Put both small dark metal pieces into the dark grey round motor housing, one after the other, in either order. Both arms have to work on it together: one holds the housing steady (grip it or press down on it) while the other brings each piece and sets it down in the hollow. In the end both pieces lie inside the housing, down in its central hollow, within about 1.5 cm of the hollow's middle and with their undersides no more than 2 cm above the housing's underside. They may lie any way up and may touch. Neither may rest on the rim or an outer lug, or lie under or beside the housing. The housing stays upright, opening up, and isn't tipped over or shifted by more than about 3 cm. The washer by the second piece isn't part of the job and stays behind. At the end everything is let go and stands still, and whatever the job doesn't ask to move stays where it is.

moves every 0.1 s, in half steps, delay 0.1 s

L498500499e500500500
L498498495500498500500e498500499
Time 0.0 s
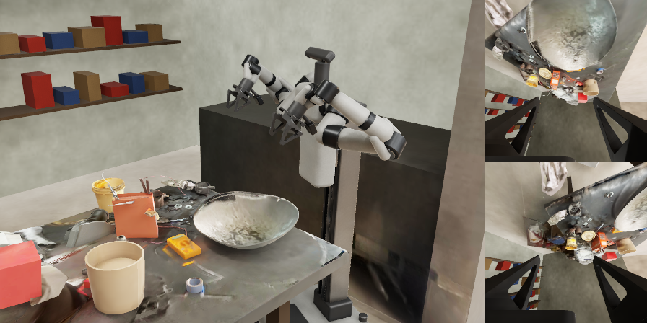C520 R488621746449582475541497409089e549620818 L529620633444581485535507407089e624620624

L494502487502496501500e497502497
L490504481504492500500e495504496
L487504478506490500500e493504495
L485506473506490500500e490506494
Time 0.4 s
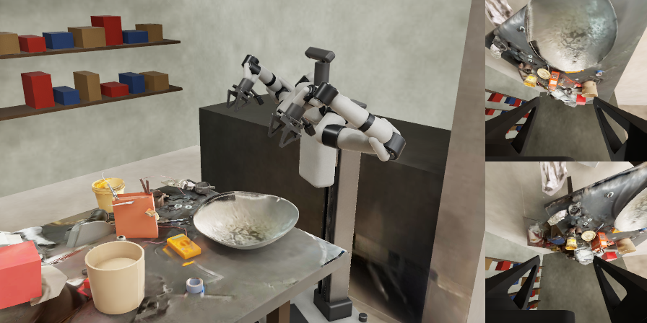C520 R488621746449582475541497409089e549620818 L528622631446583486539510409089e623621623

L484510468509488499500e490508494
L480508469509486499500e488508493
L478510468511484500500e485508490
L476514467511486500500e482510491
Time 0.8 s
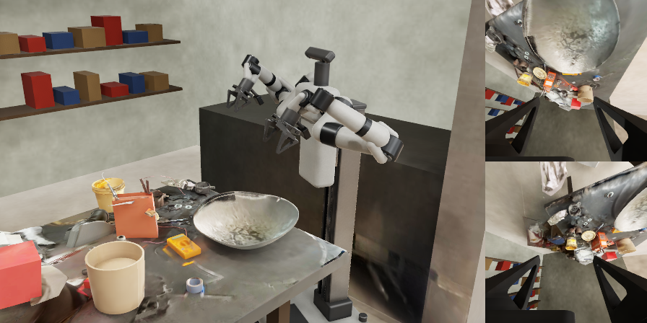C520 R488621746449582475541497409089e549620818 L524626625449585489547517414089e620622621

L474516468511486498500e480510490
L470518471514486497500e477508487
L469518475513486499500e476508489
L466522478514486497500e475510488
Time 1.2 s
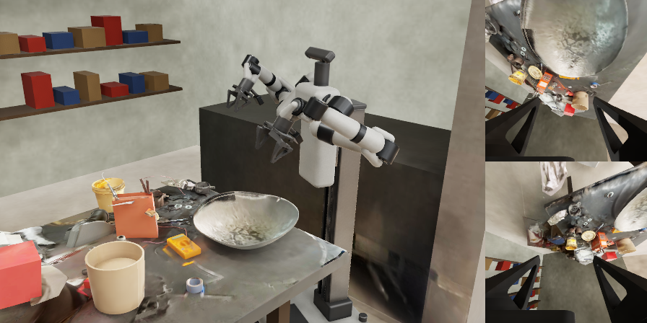C520 R488621746449582475541497409089e549620818 L518632620453588494556524421089e616625619

L463522486514488497500e470510489
L461520496512490496500e466508487
L458520503512492496500e466508489
L457522511513494494500e464506488
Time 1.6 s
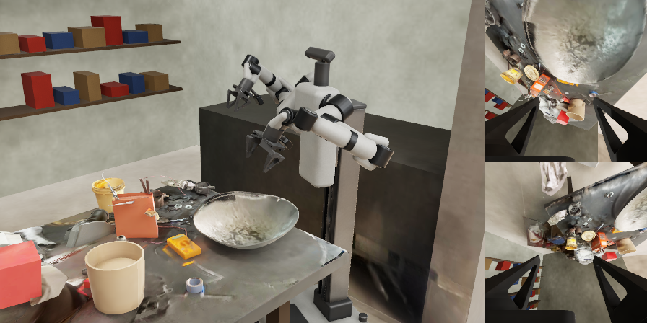C520 R488621746449582475541497409089e549620818 L510639620457590501563531429089e610626617

L457520518513496494500e461504489
L456518526510498495500e461502489
L457518533508500495500e459500491
L458516542507502492500e456498492
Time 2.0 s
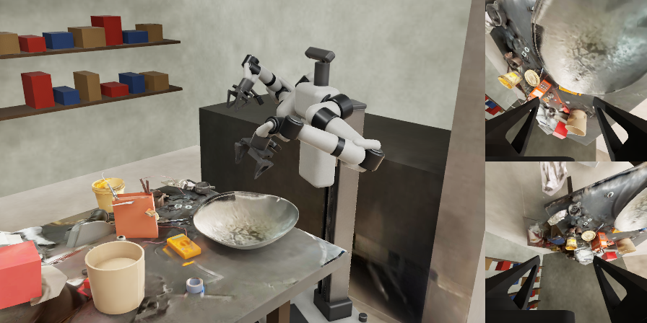C520 R488621746449582475541497409089e549620818 L502647625464593510566533433089e602627615

L460512549507504492500e455496494
L462508554505504493500e457494494
L468510556500506494500e459492495
L473510560500508494500e458490497
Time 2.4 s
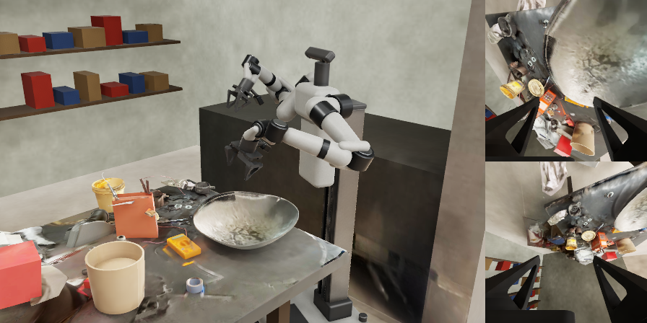C520 R488621746449582475541497409089e549620818 L496652638471594516566532432089e594627614

L476508562500508494500e458488497
L481504561498508493500e460486499
L485504563496510494500e461484500
L490504560493510495500e463484501
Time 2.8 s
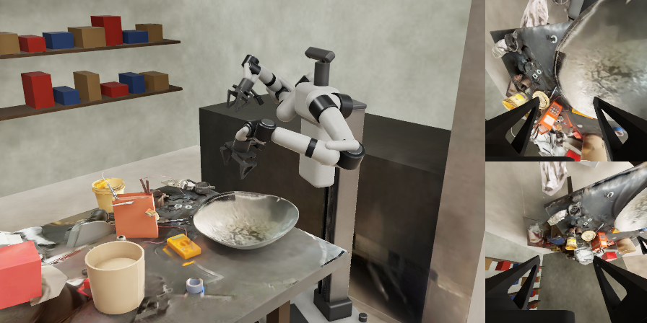C520 R488621746449582475541497409089e549620818 L493656652479596519563528428089e587625614

L494504555493510495500e467484502
L498504551493510495500e470484501
L500502545493508495500e473484503
L503502537493508495500e476484501
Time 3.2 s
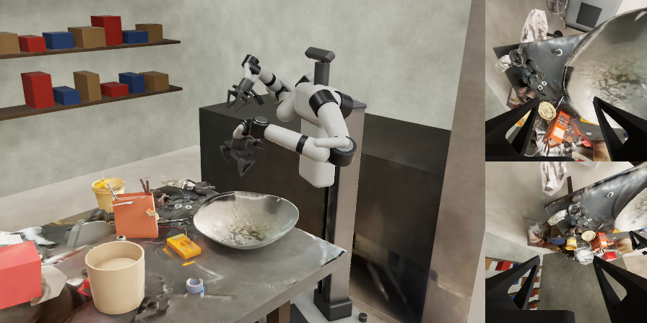C520 R488621746449582475541497409089e549620818 L493659663484597517560523423089e581622614

L502502533493508497500e480486503
L503502525493506497500e484488502
L504502519494504498500e489490502
L500500511e491490501
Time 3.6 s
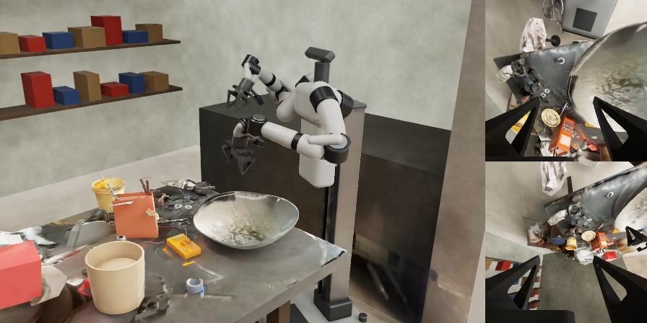C520 R488621746449582475541497409089e549620818 L495660670488598515556519420089e578620615

L499498504e496494500
L498494499e497496501
L496496499
L497496497
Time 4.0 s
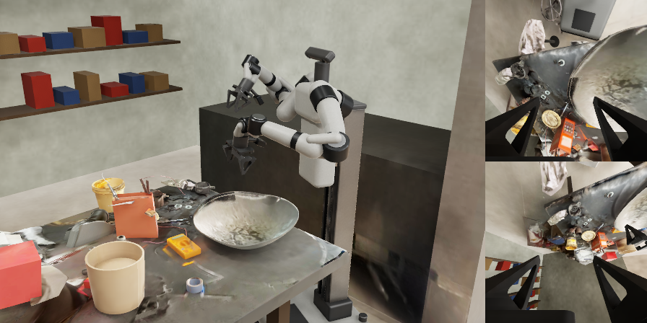C520 R488621746449582475541497409089e549620818 L495661671488598514556518419089e576620615

L497498497
L497498497
L497496497
L497496497
L497498497
L497498497
L497496497
L497496497
L497498497
L497498497
L497496497
L497498497
L497498497
L497498497
L497498497
L497496497
L497496497
L499498497
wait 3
L499498497
hold
R487520489 L495512509496500499491
R475540475499502502500 L490524520495498496491
R468554466499502504500 L490534531496496494479e468498511
R467554464500502504500 L489534530494494493484e466486511
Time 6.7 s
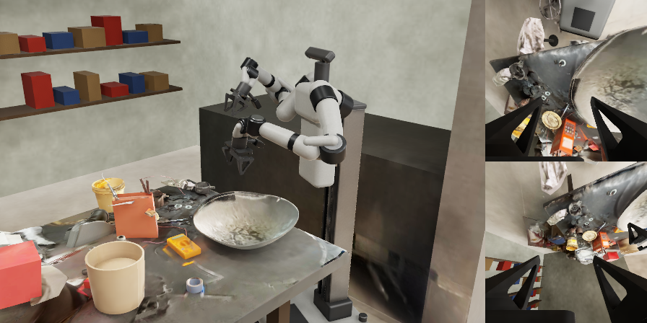C520 R483627743447581475540497408089e548620818 L494665674491599511558514420073e573621617

R466554466500502504500 L484526526493494495492
R467554464499502504500 L482524530495496496485
R469554464 L490534532496496494484e464496516
R469556464501502503500 L490536531494496493491e462484515
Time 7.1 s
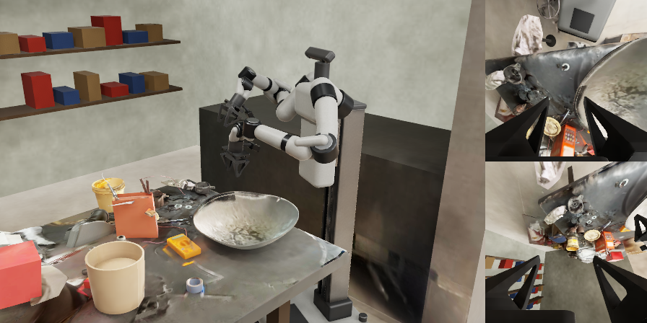C520 R476637737444579476537498407089e545619818 L492672680495600507561509421047e567622620

R469560463 L482528525493496497483
R470560461499500502500 L481528527494496498483
R469560463499500502500 L487534529496494494491e462492522
R471560463501500503500 L497540525495496492491e465482519
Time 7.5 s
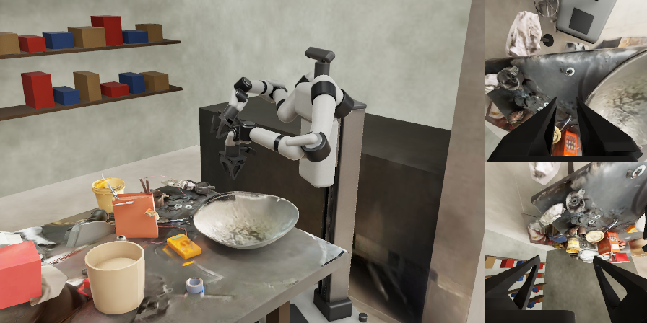C520 R468648730441578477535499406089e538616816 L490679686499600502564503423029e560621623

R471562463501500503500 L488530519495496496491
R471560463499500502500 L487528518498498499494
R472562466499502502500 L491532514e478490513
R474564468499502504500e446470479 L499540513e481484510
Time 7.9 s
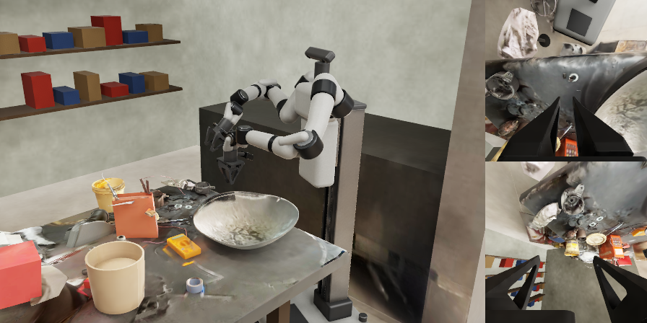C520 R462660723439576478534500406089e530612813 L488686689500600500565500424020e555621627

R475568469501502503500e442464473 L495532507
R477552470498498516500 L493532506
R475550469492496527500 L496542505
R496562488493500512500 L502538501e493502508
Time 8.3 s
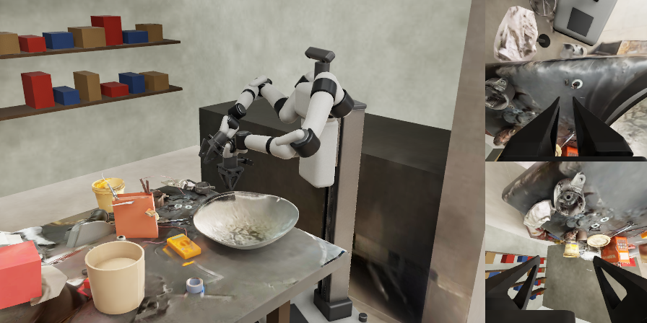C520 R456671718431569476533501406089e521609809 L487692689499600499566500425020e553620628

R505562493496498511500 L507540505e493500508
R495544492492498521500 L500532504
R502552494493498519500 L497528503
R508528490496496511500e465480474 L499518502
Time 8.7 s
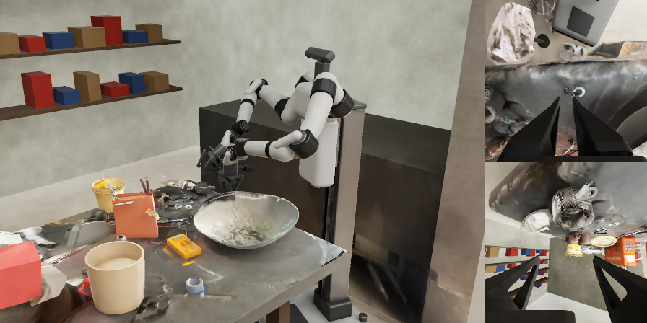C520 R455683718424560475531500405089e517610806 L487699689500600500566500425020e552621630

R505522491498496510500e470484473 L505512504
R497514490495498513500 L505506504
R500522494496498509500 L503506503
R502530505500500504500 L504506501
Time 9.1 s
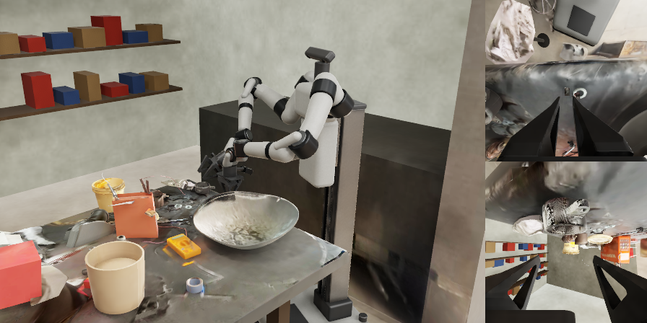C520 R456687716421554472533499406089e511608801 L487700689500600500566500425020e552622630

R502518501500500506500e468484462 L504506501
R499514502500500506500e468482462 L504506501e495492502
R498512499502500507500 L504506501e495492502
R493506497499500508500
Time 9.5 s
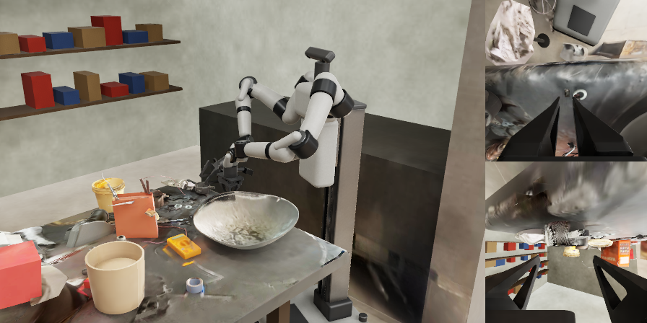C520 R456691716419551471533500406089e506606794 L488701689500600499565499424020e552622630

R497512501e475490460 L497496503
R503516503501500503500 L499498504
R501506498
R496500500e494496489
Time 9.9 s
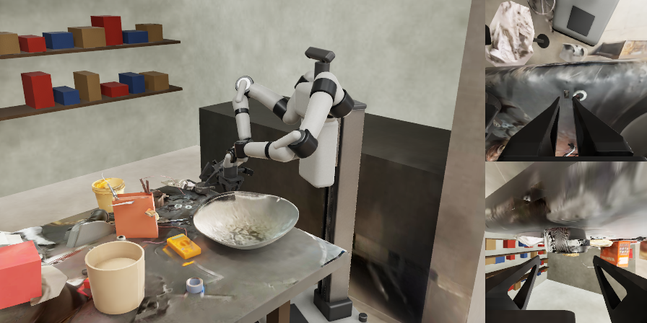C520 R456693717418549471533501406089e503605790 L488701690500600500565500424020e552621630

Re495496492
hold
R498502506
R498502506
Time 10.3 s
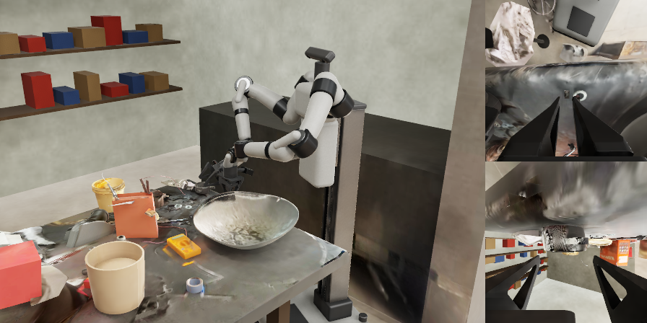C520 R457693716418549471534500406089e502605789 L488701690500600500565500424020e552621630

R499500504
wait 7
R500504500 L499502502500498500500
R500510500 L499502502500496500500
R498514499e485496471 L500504504500494500500
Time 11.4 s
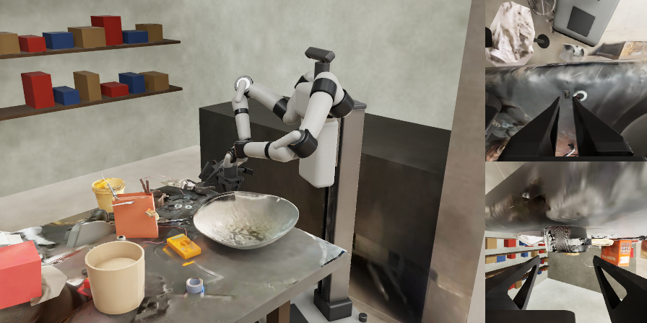C520 R456692716417548471533500406089e502604788 L488701690500600500566500425020e552621630

R502514501 L501504503
R503512499 L503506503
R502512501 L504510501
R502518501 L504512501
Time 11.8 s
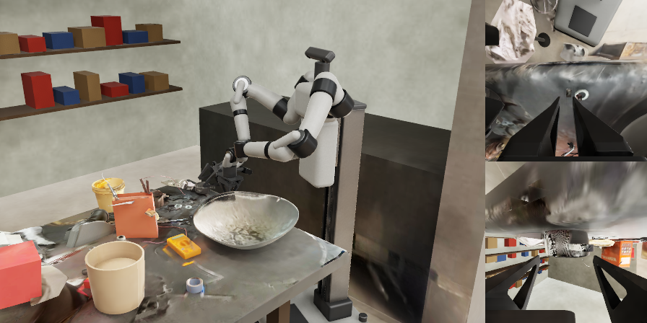C520 R455694717417548472532501405089e499604783 L487701690500600500568500426020e551621631

R505516498 L506510502
R506514496500496500495 L506510502
R505514498498498499495 L504512501
R503518499 L504516500
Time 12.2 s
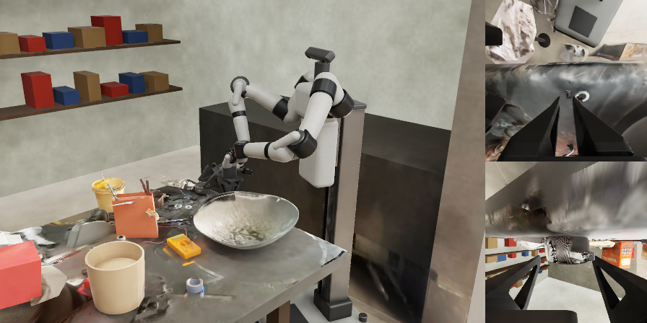C520 R455696717417548472532501405084e497603777 L487702690500600500568500427020e551622631

R504512495 L506512500
R503514497 L506512500
R505516498 L504512501
R506518496 L504514501
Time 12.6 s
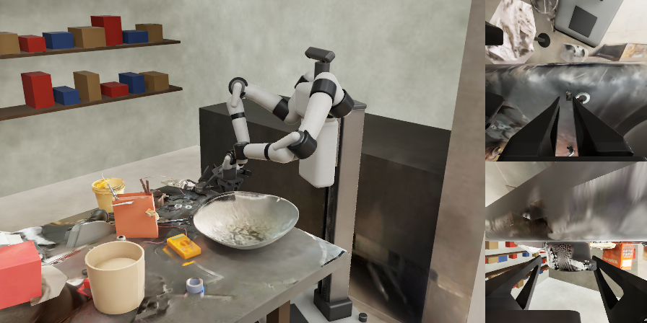C520 R455698717416548472531500405084e495602771 L487703690500600500568500427020e551623631

R507512494e495502474 L506512502
R503508497 L506514500
R503506499 L504516500
R503504499 L504514500
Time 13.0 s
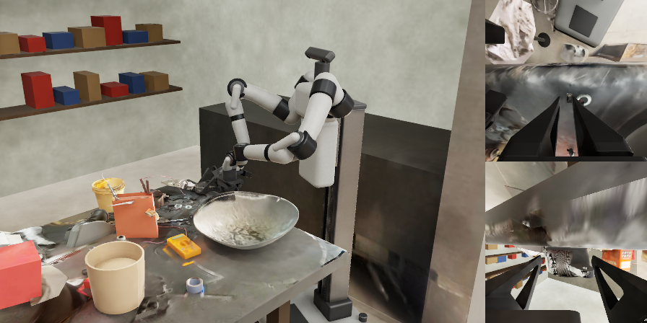C520 R456699717417548472532500405084e494602766 L487705690500600500568500427020e551623632

R503504499 L506514502
R503504499 L505516504
R503504499 L506514502
R500500500 L500500500
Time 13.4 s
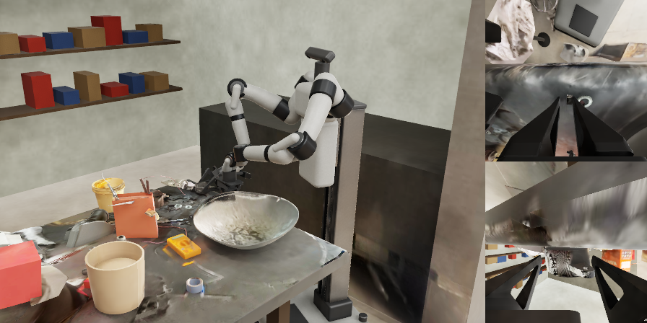C520 R456699717417548472532500405084e494602766 L487705690500600500568500427021e551624632

hold
L502500501
hold
L503500499
L502498501
R502502501500500500495 L504500501500500500495
R502502501500500500495 L504500501500500500495
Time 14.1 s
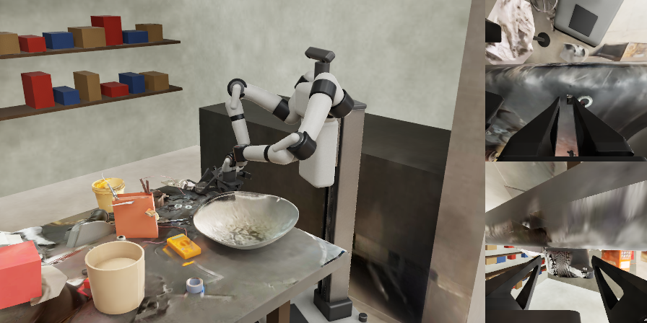C520 R456700717417548471533500406082e494602766 L487705690500600500568500427019e551624632

R500500500500500500492 L504500500500500500492
R499498497500500500492 L504500500500500500493
R501498498500500500492 L503500499500500500494
R501500498500500500492 L503502499500500500495
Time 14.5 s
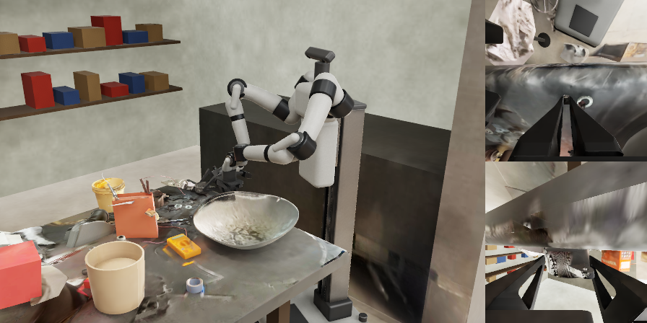C520 R456700717417548471533500406070e494602766 L487705691500600500568501426009e551624632

R500500500500500500492 L503502499500500500495
R500500500500500500492 L503502499500500500495
R501500498500500500495 L503502499500500500495
R501500498500500500495 L503502499500500500495
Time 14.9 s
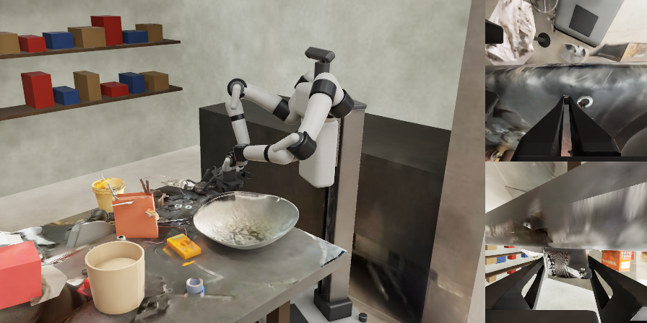C520 R456700717417548471533500406067e494602766 L487705691500600500568501426008e551624632

R501500498500500500506 L503500499500500500506
hold
hold
hold
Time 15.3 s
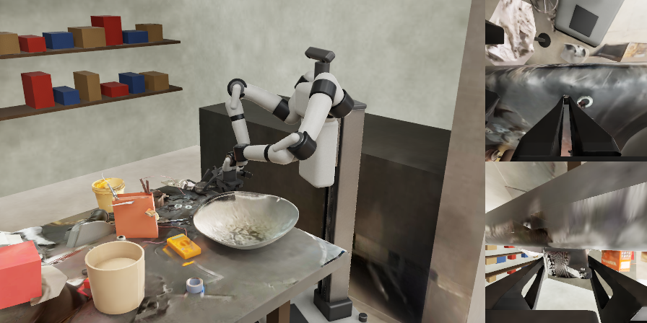C520 R456700717417548471533500406067e494602766 L487705691499600501568501426008e551623632

L498476499
L496450500
L485420505
L471398504
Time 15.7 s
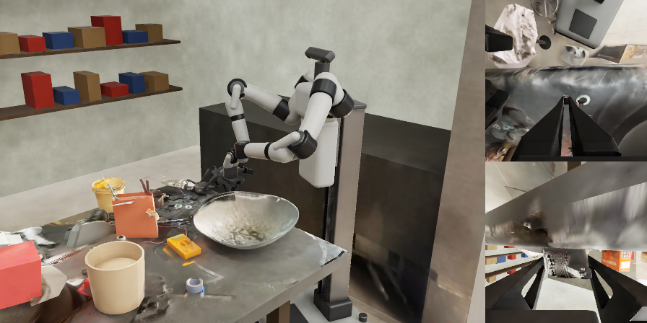C520 R456700717417548471533500406067e494602766 L488698692501600502567501426008e550621631

L461418513497488497500
L462448522497480492500
L461474534498472489500e450482541
L461480541501470487500e447478548
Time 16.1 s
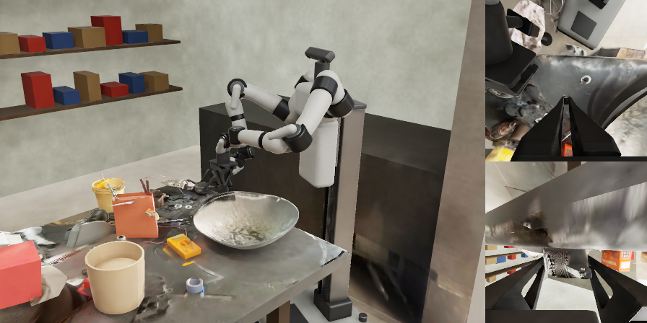C520 R456700717417548471533500406067e494602766 L480686695505600501577497436008e545617635

L449480538497468490500
L455490545498470489500
L455496551501470487500
L452494552501468485500e448480579
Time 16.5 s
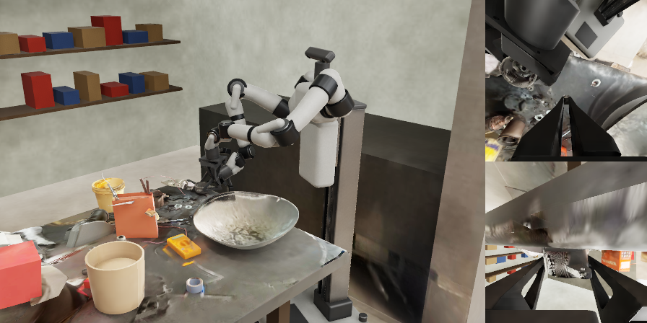C520 R456700717417548471533500406067e494602766 L470684701512599500589490455008e535614646

L455496551501466485500e450470586
L447486548499468491500
L470488540501484496500
L477498536502486494500
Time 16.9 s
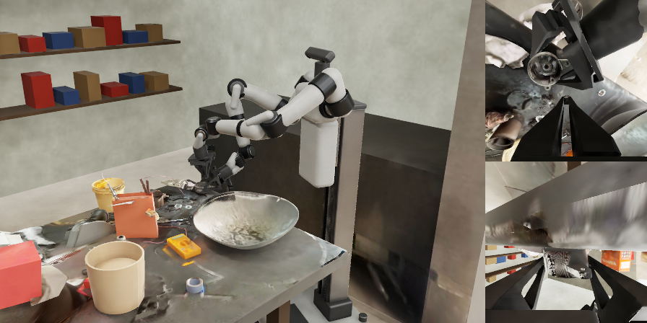C520 R456700717417548471533500406067e494602766 L461684709518598504595483474008e528612660

L478508528499484491500e479480567
L480508524498484493500e481474566
L484502530
L489506528
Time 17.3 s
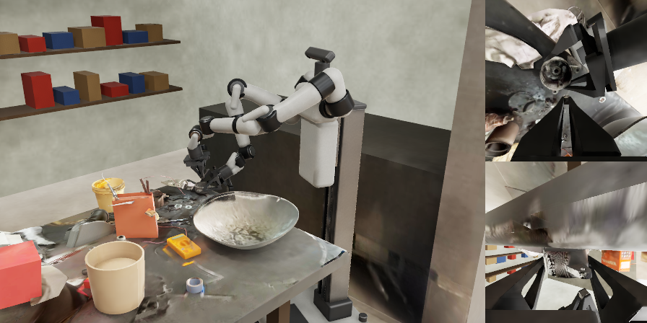C520 R456700717417548471533500406067e494602766 L457685712522597506597479485008e525610669

L494514517
L496516511
L495512513e496490528
L494508515e495486530
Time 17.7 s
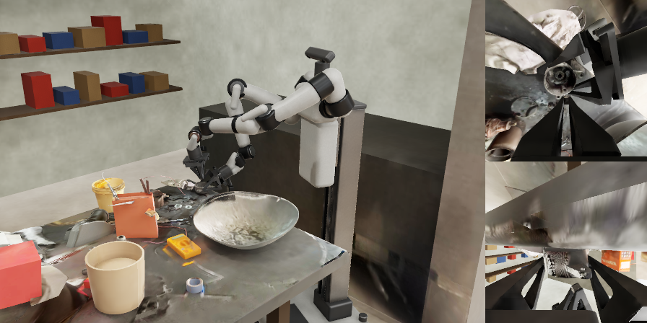C520 R456700717417548471533500406067e494602766 L456689714523597506596478485008e524610674

L494504515
L496504516
L498504512
L499504508
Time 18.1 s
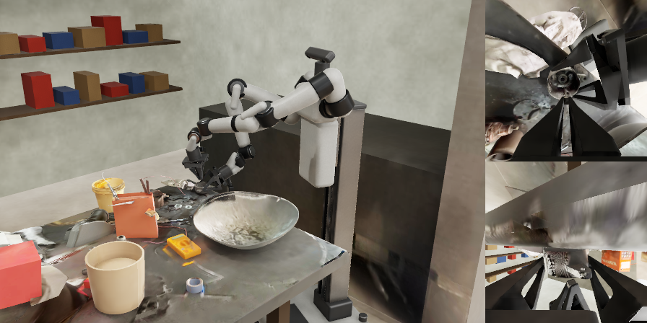C520 R456700717417548472533500405067e494602766 L456690715522597505596479484008e523608678

L500502504
L500500506
L500500504
L500500504
L500500504
L500498504
L500500504
L499500504
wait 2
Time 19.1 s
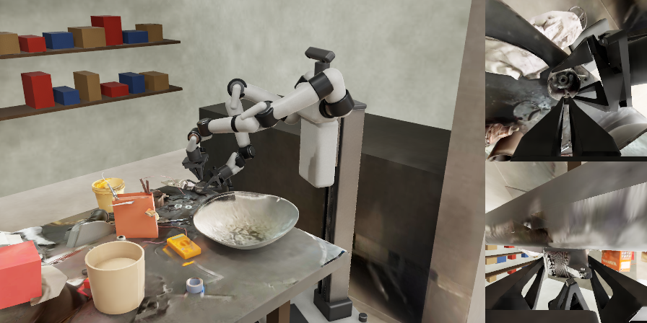C520 R456700717417548472533500405067e494602766 L456690715522597505596479484008e523609679

L500498504
L500498504
hold
L503518510493502497500
L505538515483502494500
L514542525488502493500
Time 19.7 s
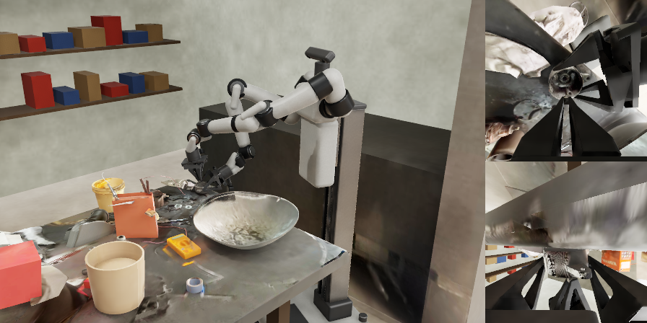C520 R456700717417548472533500405067e494602766 L454694713522598498597478487008e523609683

L526538533498504493500
L517532517
L513534501
L509522499e504524491
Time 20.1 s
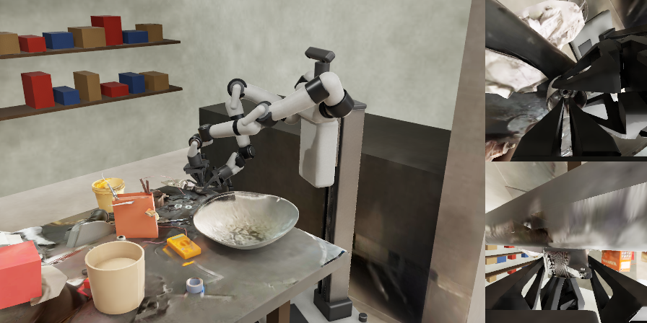C520 R456700717417548472533500405067e494602766 L457700718524597497596476485008e523612689

L506508502
L503500497498500499514
L503502493496500499506
L501502492
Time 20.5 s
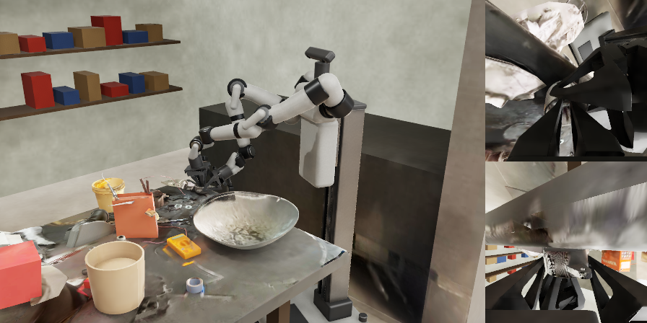C520 R456700717417548472533500405067e494602766 L457701718524597497596476484017e523614688

L501500496
L505502498
L505500498
L504500500
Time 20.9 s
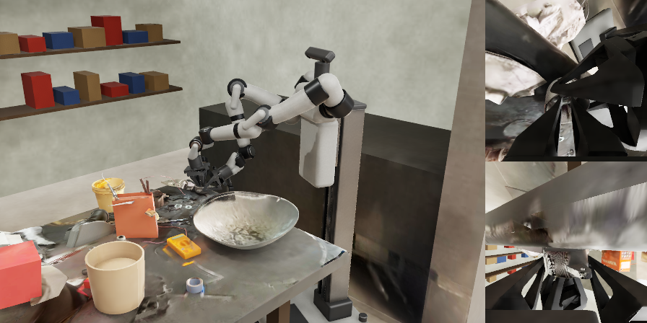C520 R456700717417548472533500405067e494602766 L457701718523597497596476485014e523614688

L500482500
L494466498
L486436492
L482416491
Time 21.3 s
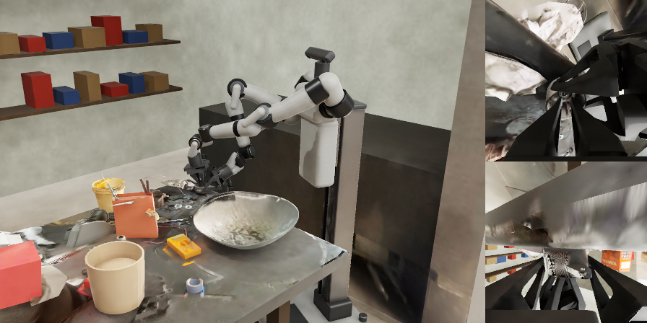C520 R456700717417548472533500405067e494602766 L457696719525597498596475484014e523611686

L495414468499506504500e502460434
L511426449500514504500e508464396
L534464423498520506500
L543490411499522508500
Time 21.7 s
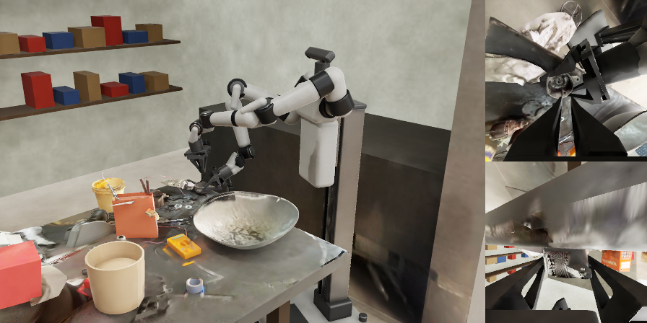C520 R456700717417548472533500405067e494602766 L459681715521598497594479473014e524605674

L536502439500518506500
L538502446500520504506
L544496446501526509506e532462429
L542498458502522507500e528462444
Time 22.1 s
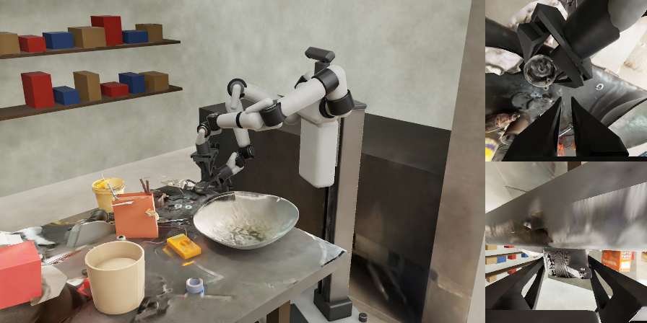C520 R456700717417548472533500405067e494602766 L468682706516599496588484456019e529601656

L537498443500520506500
L545498444503526508500
L543500454502522505500
L540504447500522506506
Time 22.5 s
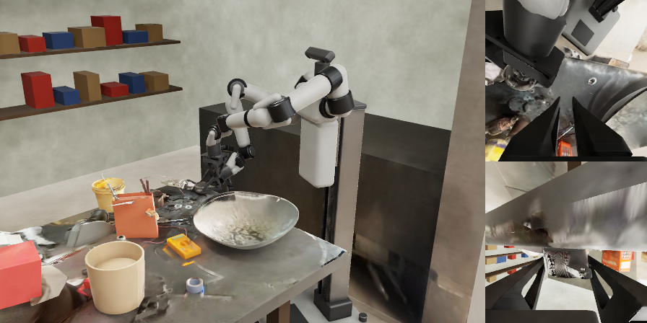C520 R456700717417548472533500405067e494602766 L477682698511599497581489442019e536595645

L546504447502530511506
L535504460502520507500
L525518456499512504500
L528530461498514506500
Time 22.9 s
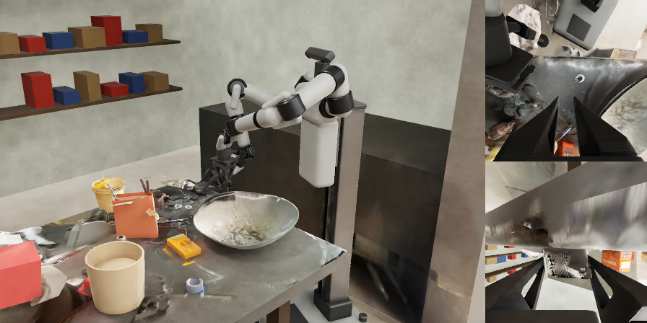C520 R456700717417548472533500405067e494602766 L483684691505600497571495430024e542593638

L533548470499510502500
L522550472
L510544485
L511530489
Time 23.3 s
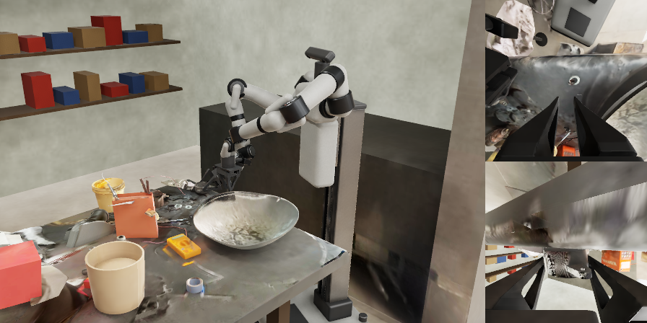C520 R456700717417548472533500405067e494602766 L487692687503600497568496427024e544594636

L507524492
L503524493
L505528491e501522496
L506524496e501522496
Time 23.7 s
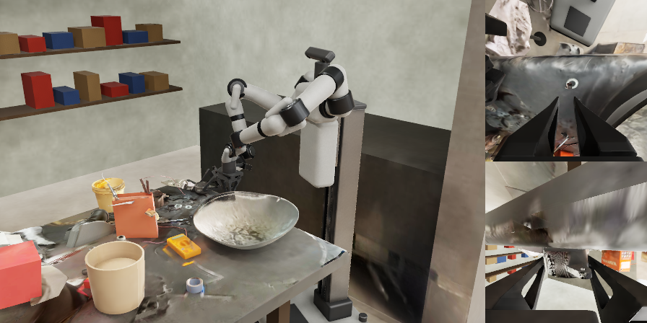C520 R456700717417548472533500405067e494602766 L488696685503600497568496427024e544597635

L506520496
L504514495
L503514493
L502514494
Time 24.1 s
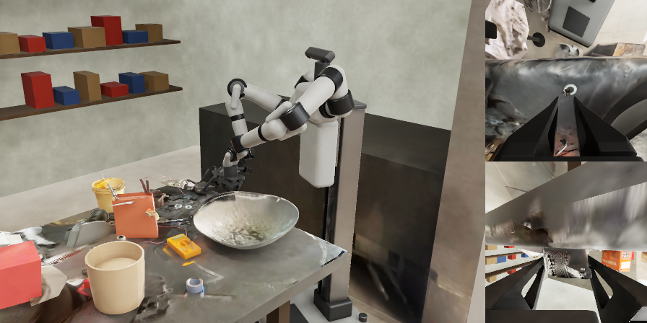C520 R456700717417548472533500405067e494602766 L489699685504600497568495427024e544600635

L500514496
L499510497
L500504500
hold
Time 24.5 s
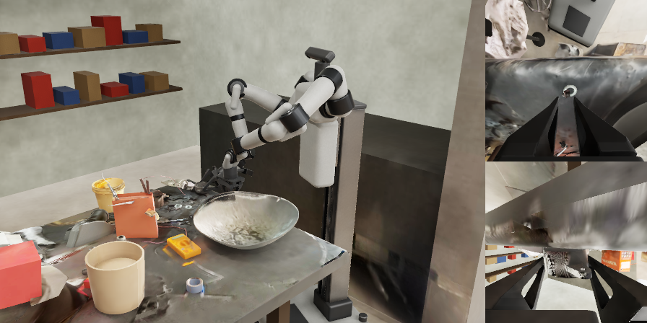C520 R456700717417548472533500405067e494602766 L489700685504600497569495427024e544601635

hold
L503504499501502503500
L504506500503502503500
L507510498
L507514494
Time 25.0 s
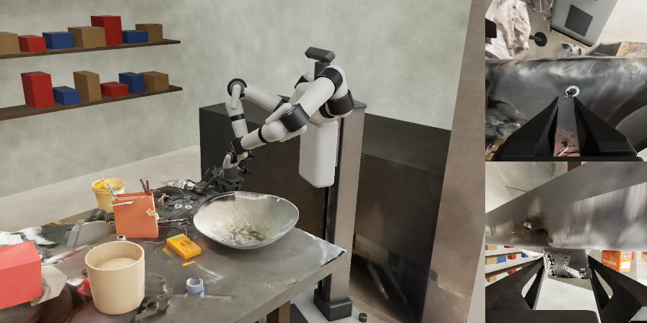C520 R456700717417548472533500405067e494602766 L489701686501600499568498427024e544601635

L505516493
L505518493
L504518495
L503516497
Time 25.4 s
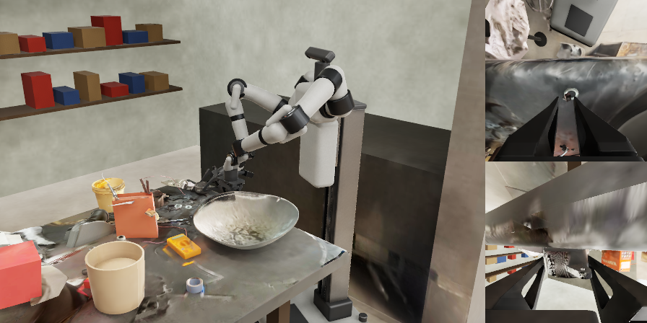C520 R456700717417548472533500405067e494602766 L489703685502600499568498427024e545602635

L503516499
L503514499
L504516500
L504516500
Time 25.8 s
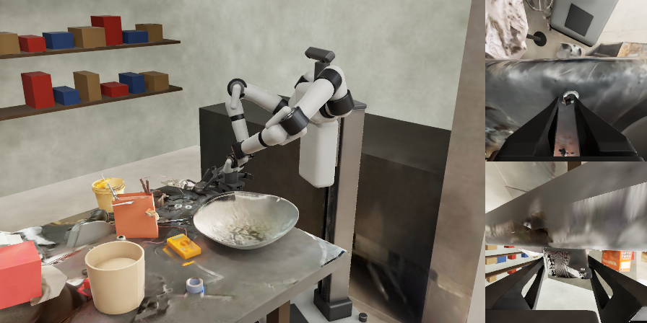C520 R456700717417548472533500405067e494602766 L489705685502600499568498427024e544603635

L500500500
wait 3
L502498501
hold
L501498498500500500495
L501498498500500500495
L501498498500500500492
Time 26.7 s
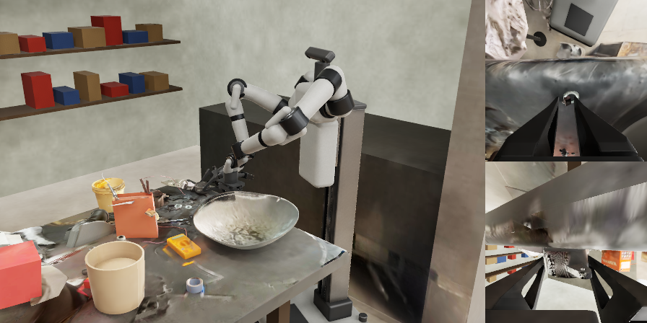C520 R456700717417548472533500405067e494602766 L489705685502600499568498427021e544603635

L502498501500500500492
L502500501500500500492
L502500501500500500493
L503500499500500500495
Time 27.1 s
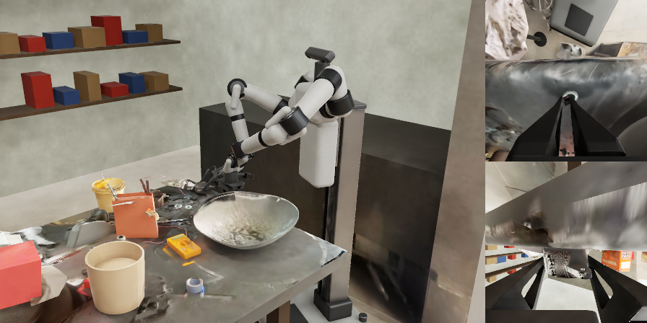C520 R456700717417548472533500405067e494602766 L489705685501600499568498427011e544603635

L503500499500500500495
L502500501500500500495
L503500499500500500495
L501500498500500500506
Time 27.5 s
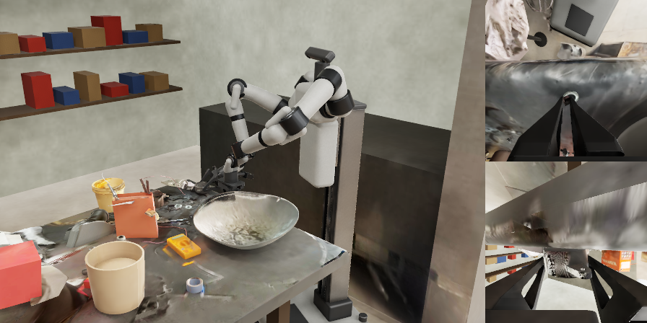C520 R456700717417548472533500405067e494602766 L489705685501600499568498427011e544603635

hold
hold
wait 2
L498474499
L497448501
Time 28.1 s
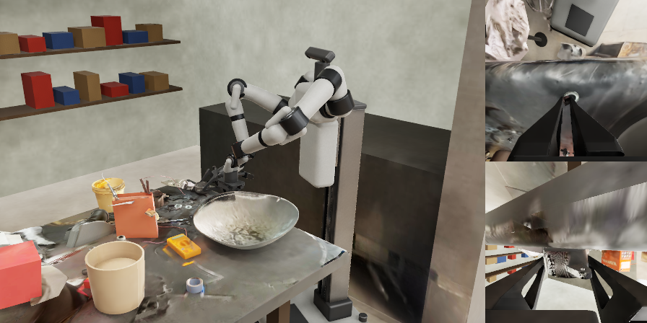C520 R456700717417548472533500405067e494602766 L489704686501600500568499426011e545601635

L488412504
L480396503
L461410517498488499500
L457438528499478497500
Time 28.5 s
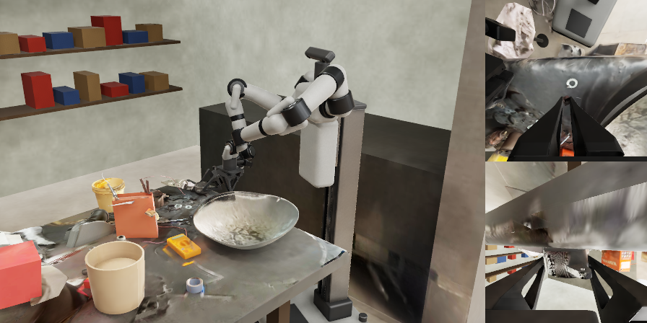C520 R456700717417548472533500405067e494602766 L486687687502600499570498428011e544595635

L456470541500470494500
L451482550502466494500
L448492553502464494500e458538542
L453500557503466493500e458542548
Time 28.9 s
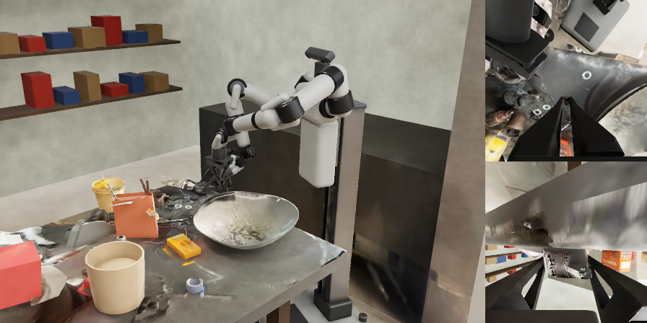C520 R456700717417548472533500405067e494602766 L475682694504600499585496447011e539596641

L470502544502480494500
L468500544502480494500
L455498545502470494500
L465498540502478494500
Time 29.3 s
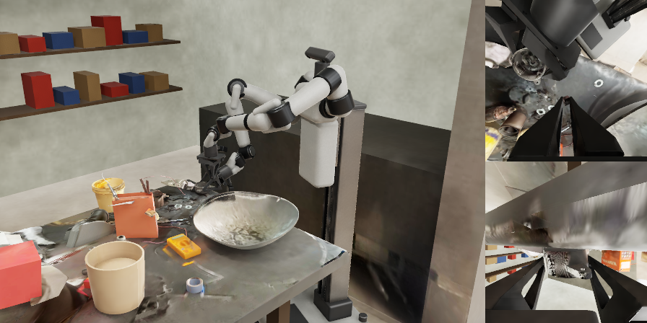C520 R456700717417548472533500405067e494602766 L466682701506600501594495465011e533601649

L472498549504482495500
L460500549503472493500
L466498538502476494500
L477504543501484496500
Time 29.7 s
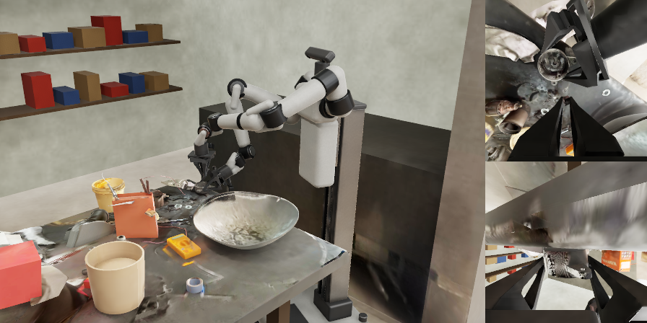C520 R456700717417548472533500405067e494602766 L459682708508600503598492480011e527604660

L479510539501484496500
L477512532501484496500
L491516529503492497500
L498518523
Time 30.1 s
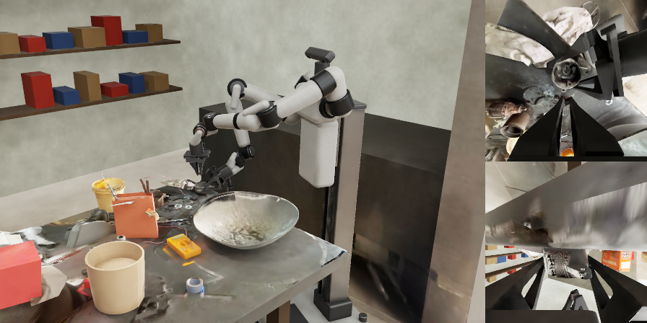C520 R456700717417548472533500405067e494602766 L454684714509599504599491489011e525607668

L501520513
L498516510
L498512512
L498510512
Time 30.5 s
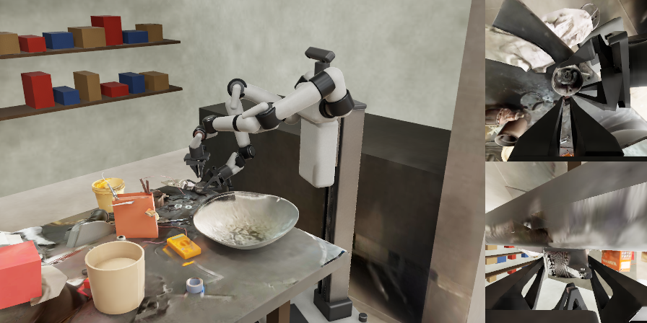C520 R456700717417548472533500405067e494602766 L455688715510599504599490490011e524608671

L498508512
L498510512
L498508510
L499504508
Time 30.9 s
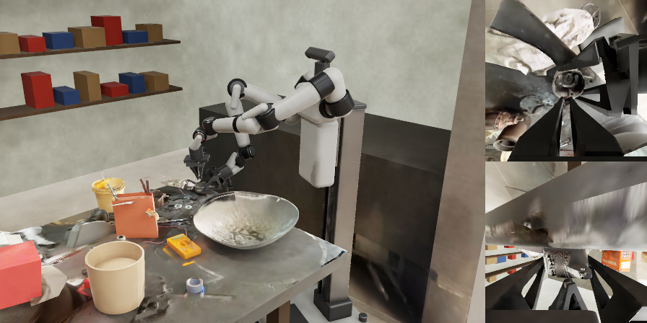C520 R456700717417548472533500405067e494602766 L455690716510599504599490490011e524609673

L498500506
L499498504
L498498506
L498498506
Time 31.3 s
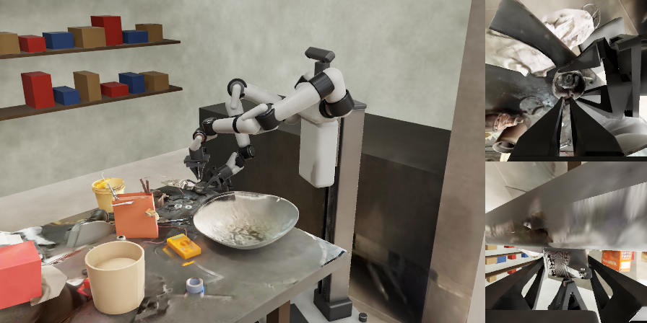C520 R456700717417548472533500405067e494602766 L454690716510599505599490490011e524610675

L500498506
L500498506
L500498504
L499498504
L499498504
hold
L500498504
L500498504
hold
L503516499493500495500
L505530498486498492500
L509526504488500491500
L510520512496502494500
L508520507
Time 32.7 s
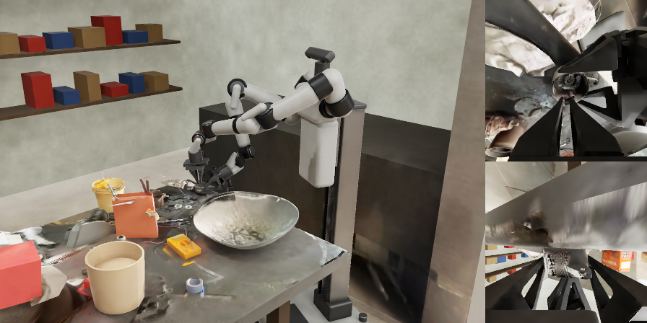C520 R456700717417548472533500405067e494602766 L454695716513599498599487491011e524611680

L509524499497500497500
L505516498
L503510503
L503510508
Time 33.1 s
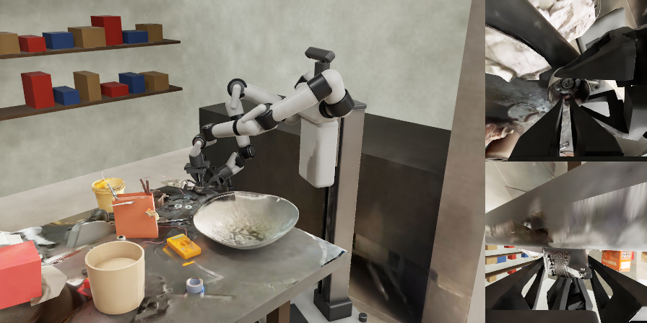C520 R456700717417548472533500405067e494602766 L455698715514599496599485492011e524612682

L503514503
L502514501
L502512501
L501508503
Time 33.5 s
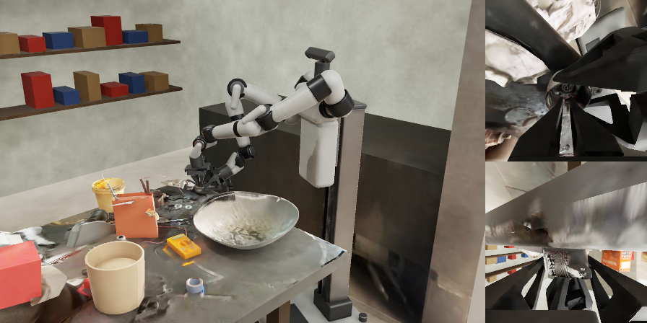C520 R456700717417548472533500405067e494602766 L456700715514599496599485492010e524613683

L500504504
hold
hold
hold
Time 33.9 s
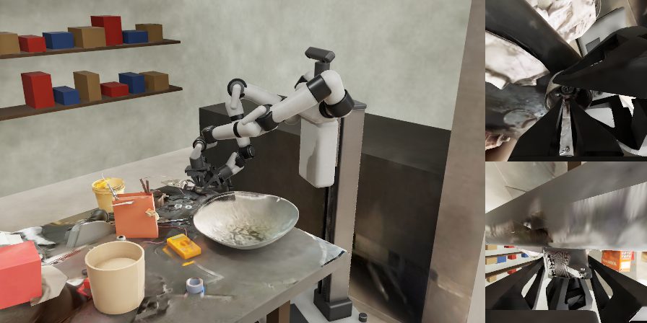C520 R456700717417548472533500405067e494602766 L456701715514599496599485492010e524613684

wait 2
L500502504
L500504506
L500502506
hold
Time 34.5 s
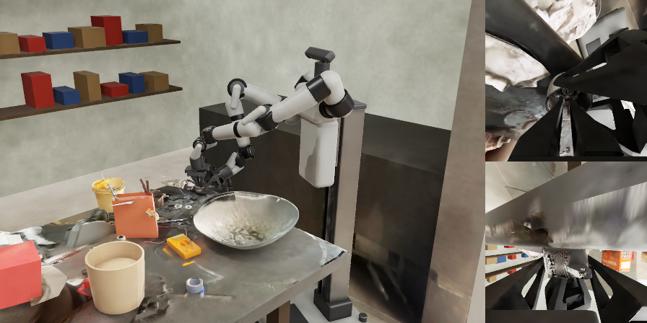C520 R456700717417548472533500405067e494602766 L456701716514599496599485492010e524613684

L500500500500500500514
L501500498500500500507
hold
hold
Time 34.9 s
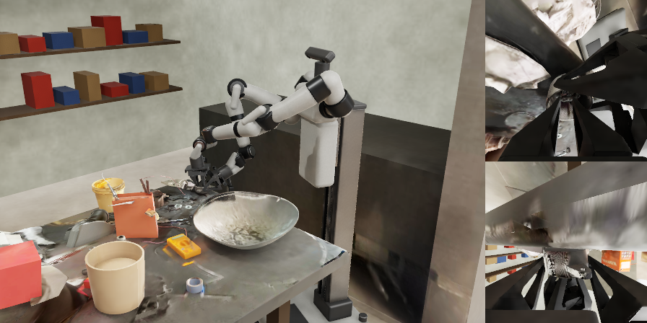C520 R456700717417548472533500405067e494602766 L456701716514599496599485491018e524613685

hold
hold
hold
L498484499
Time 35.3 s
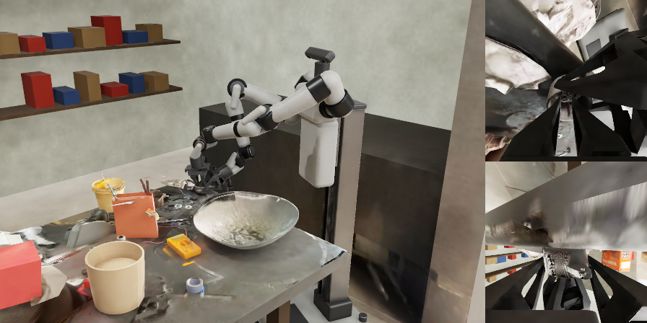C520 R456700717417548472533500405067e494602766 L456701717514599497599486491018e524613684

L496466499
L491442495
L492430488
R500500500500500500517 L492432469499502502500
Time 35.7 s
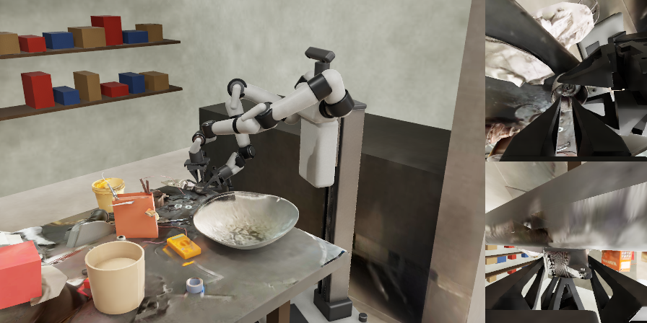C520 R456700717417548472533500405067e494602766 L454691718514599499599486491018e524609680

R500500500500500500517 L496438454502506505500
R500498500500500500511 L502448434504508506505
R499500502 L501452423505508508505
R498490499 L501456425505508508507
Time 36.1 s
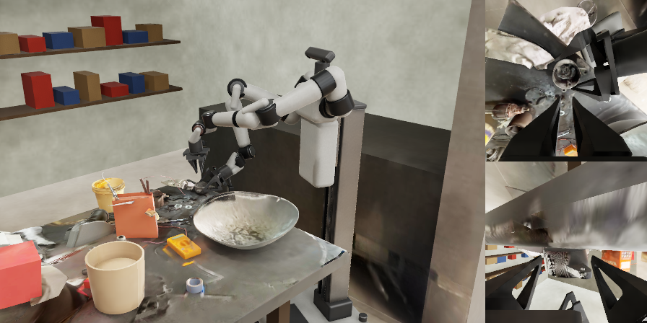C520 R456700717417548472533500405083e494602767 L455680710509600503598491484021e525604667

R500480500 L501458436505508508500
R498480499e511494545 L499470457504506506500
R497474503e515492561 L500486478
R499468504 L500494496
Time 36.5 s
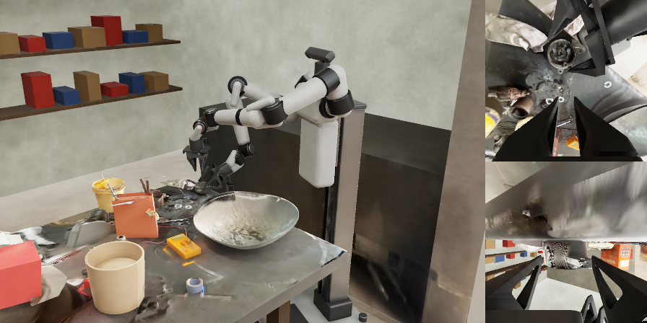C520 R455696718417548472532501405083e495599771 L455675700506600504598495480025e529600656

R500468500 L499496504
R498472499503500499500e514486542 L499496504
R499480502504500495500e519490550 L497496501
R498478499 L497496501e497488507
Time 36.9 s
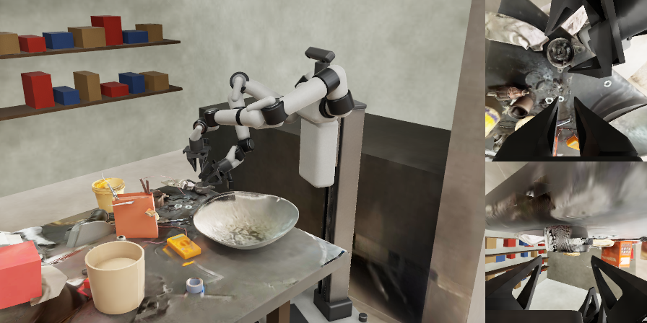C520 R456692718418550473532501405083e497597778 L456675701506600504598495479025e529600656

R497478497499500497500 L499496504e497486507
R501484496502500494500 L494494498
R501484496e510488523
R500482496501498496500e512492526
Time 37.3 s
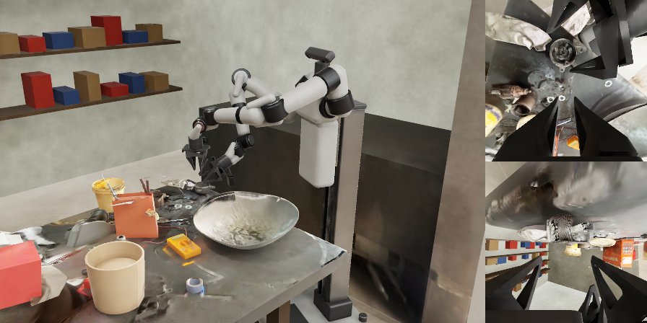C520 R456689717419553474532502405083e499594782 L455674701505600506598496480025e529599656

R501484498
R501488498
hold
hold
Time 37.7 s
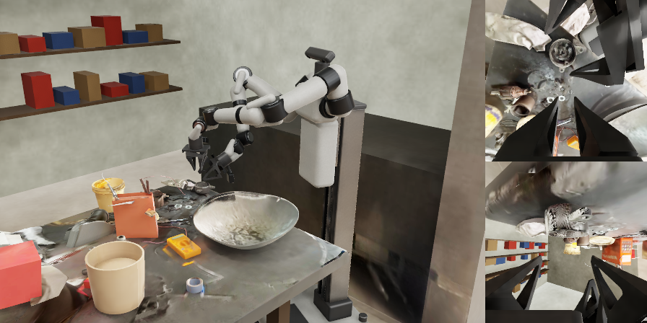C520 R456687717420553473533501405083e500593784 L455674701505600505598496479025e529599656

hold
hold
hold
hold
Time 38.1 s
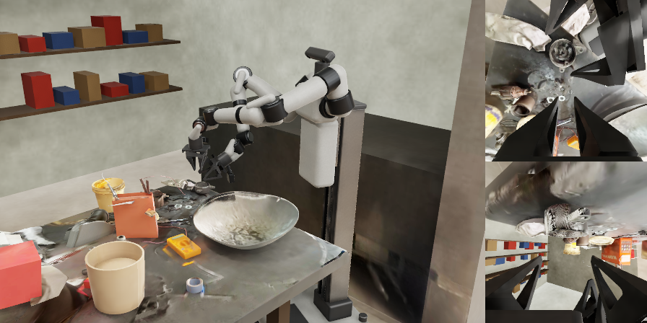C520 R456686717420553473533501406083e500593784 L455674701505600505598496479025e529598656

hold
hold
hold
hold
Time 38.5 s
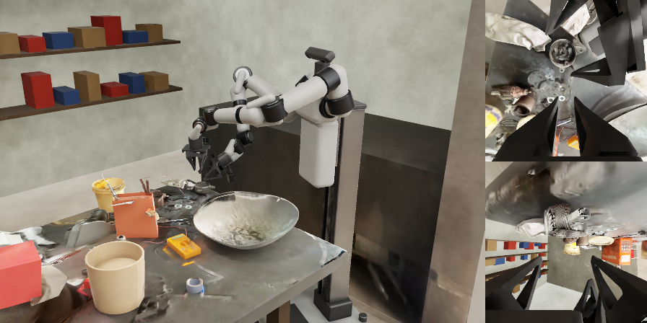C520 R456687717420554473533501406083e500593784 L455674701505600505598496479025e529598656

hold
hold
hold
hold
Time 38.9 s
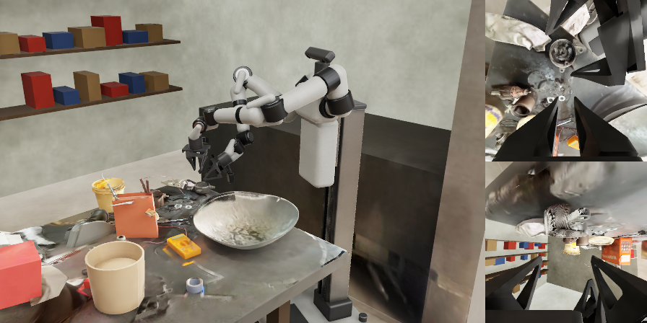C520 R456687717420554473533501406083e500593784 L455674701505600505598496479025e529598656

done
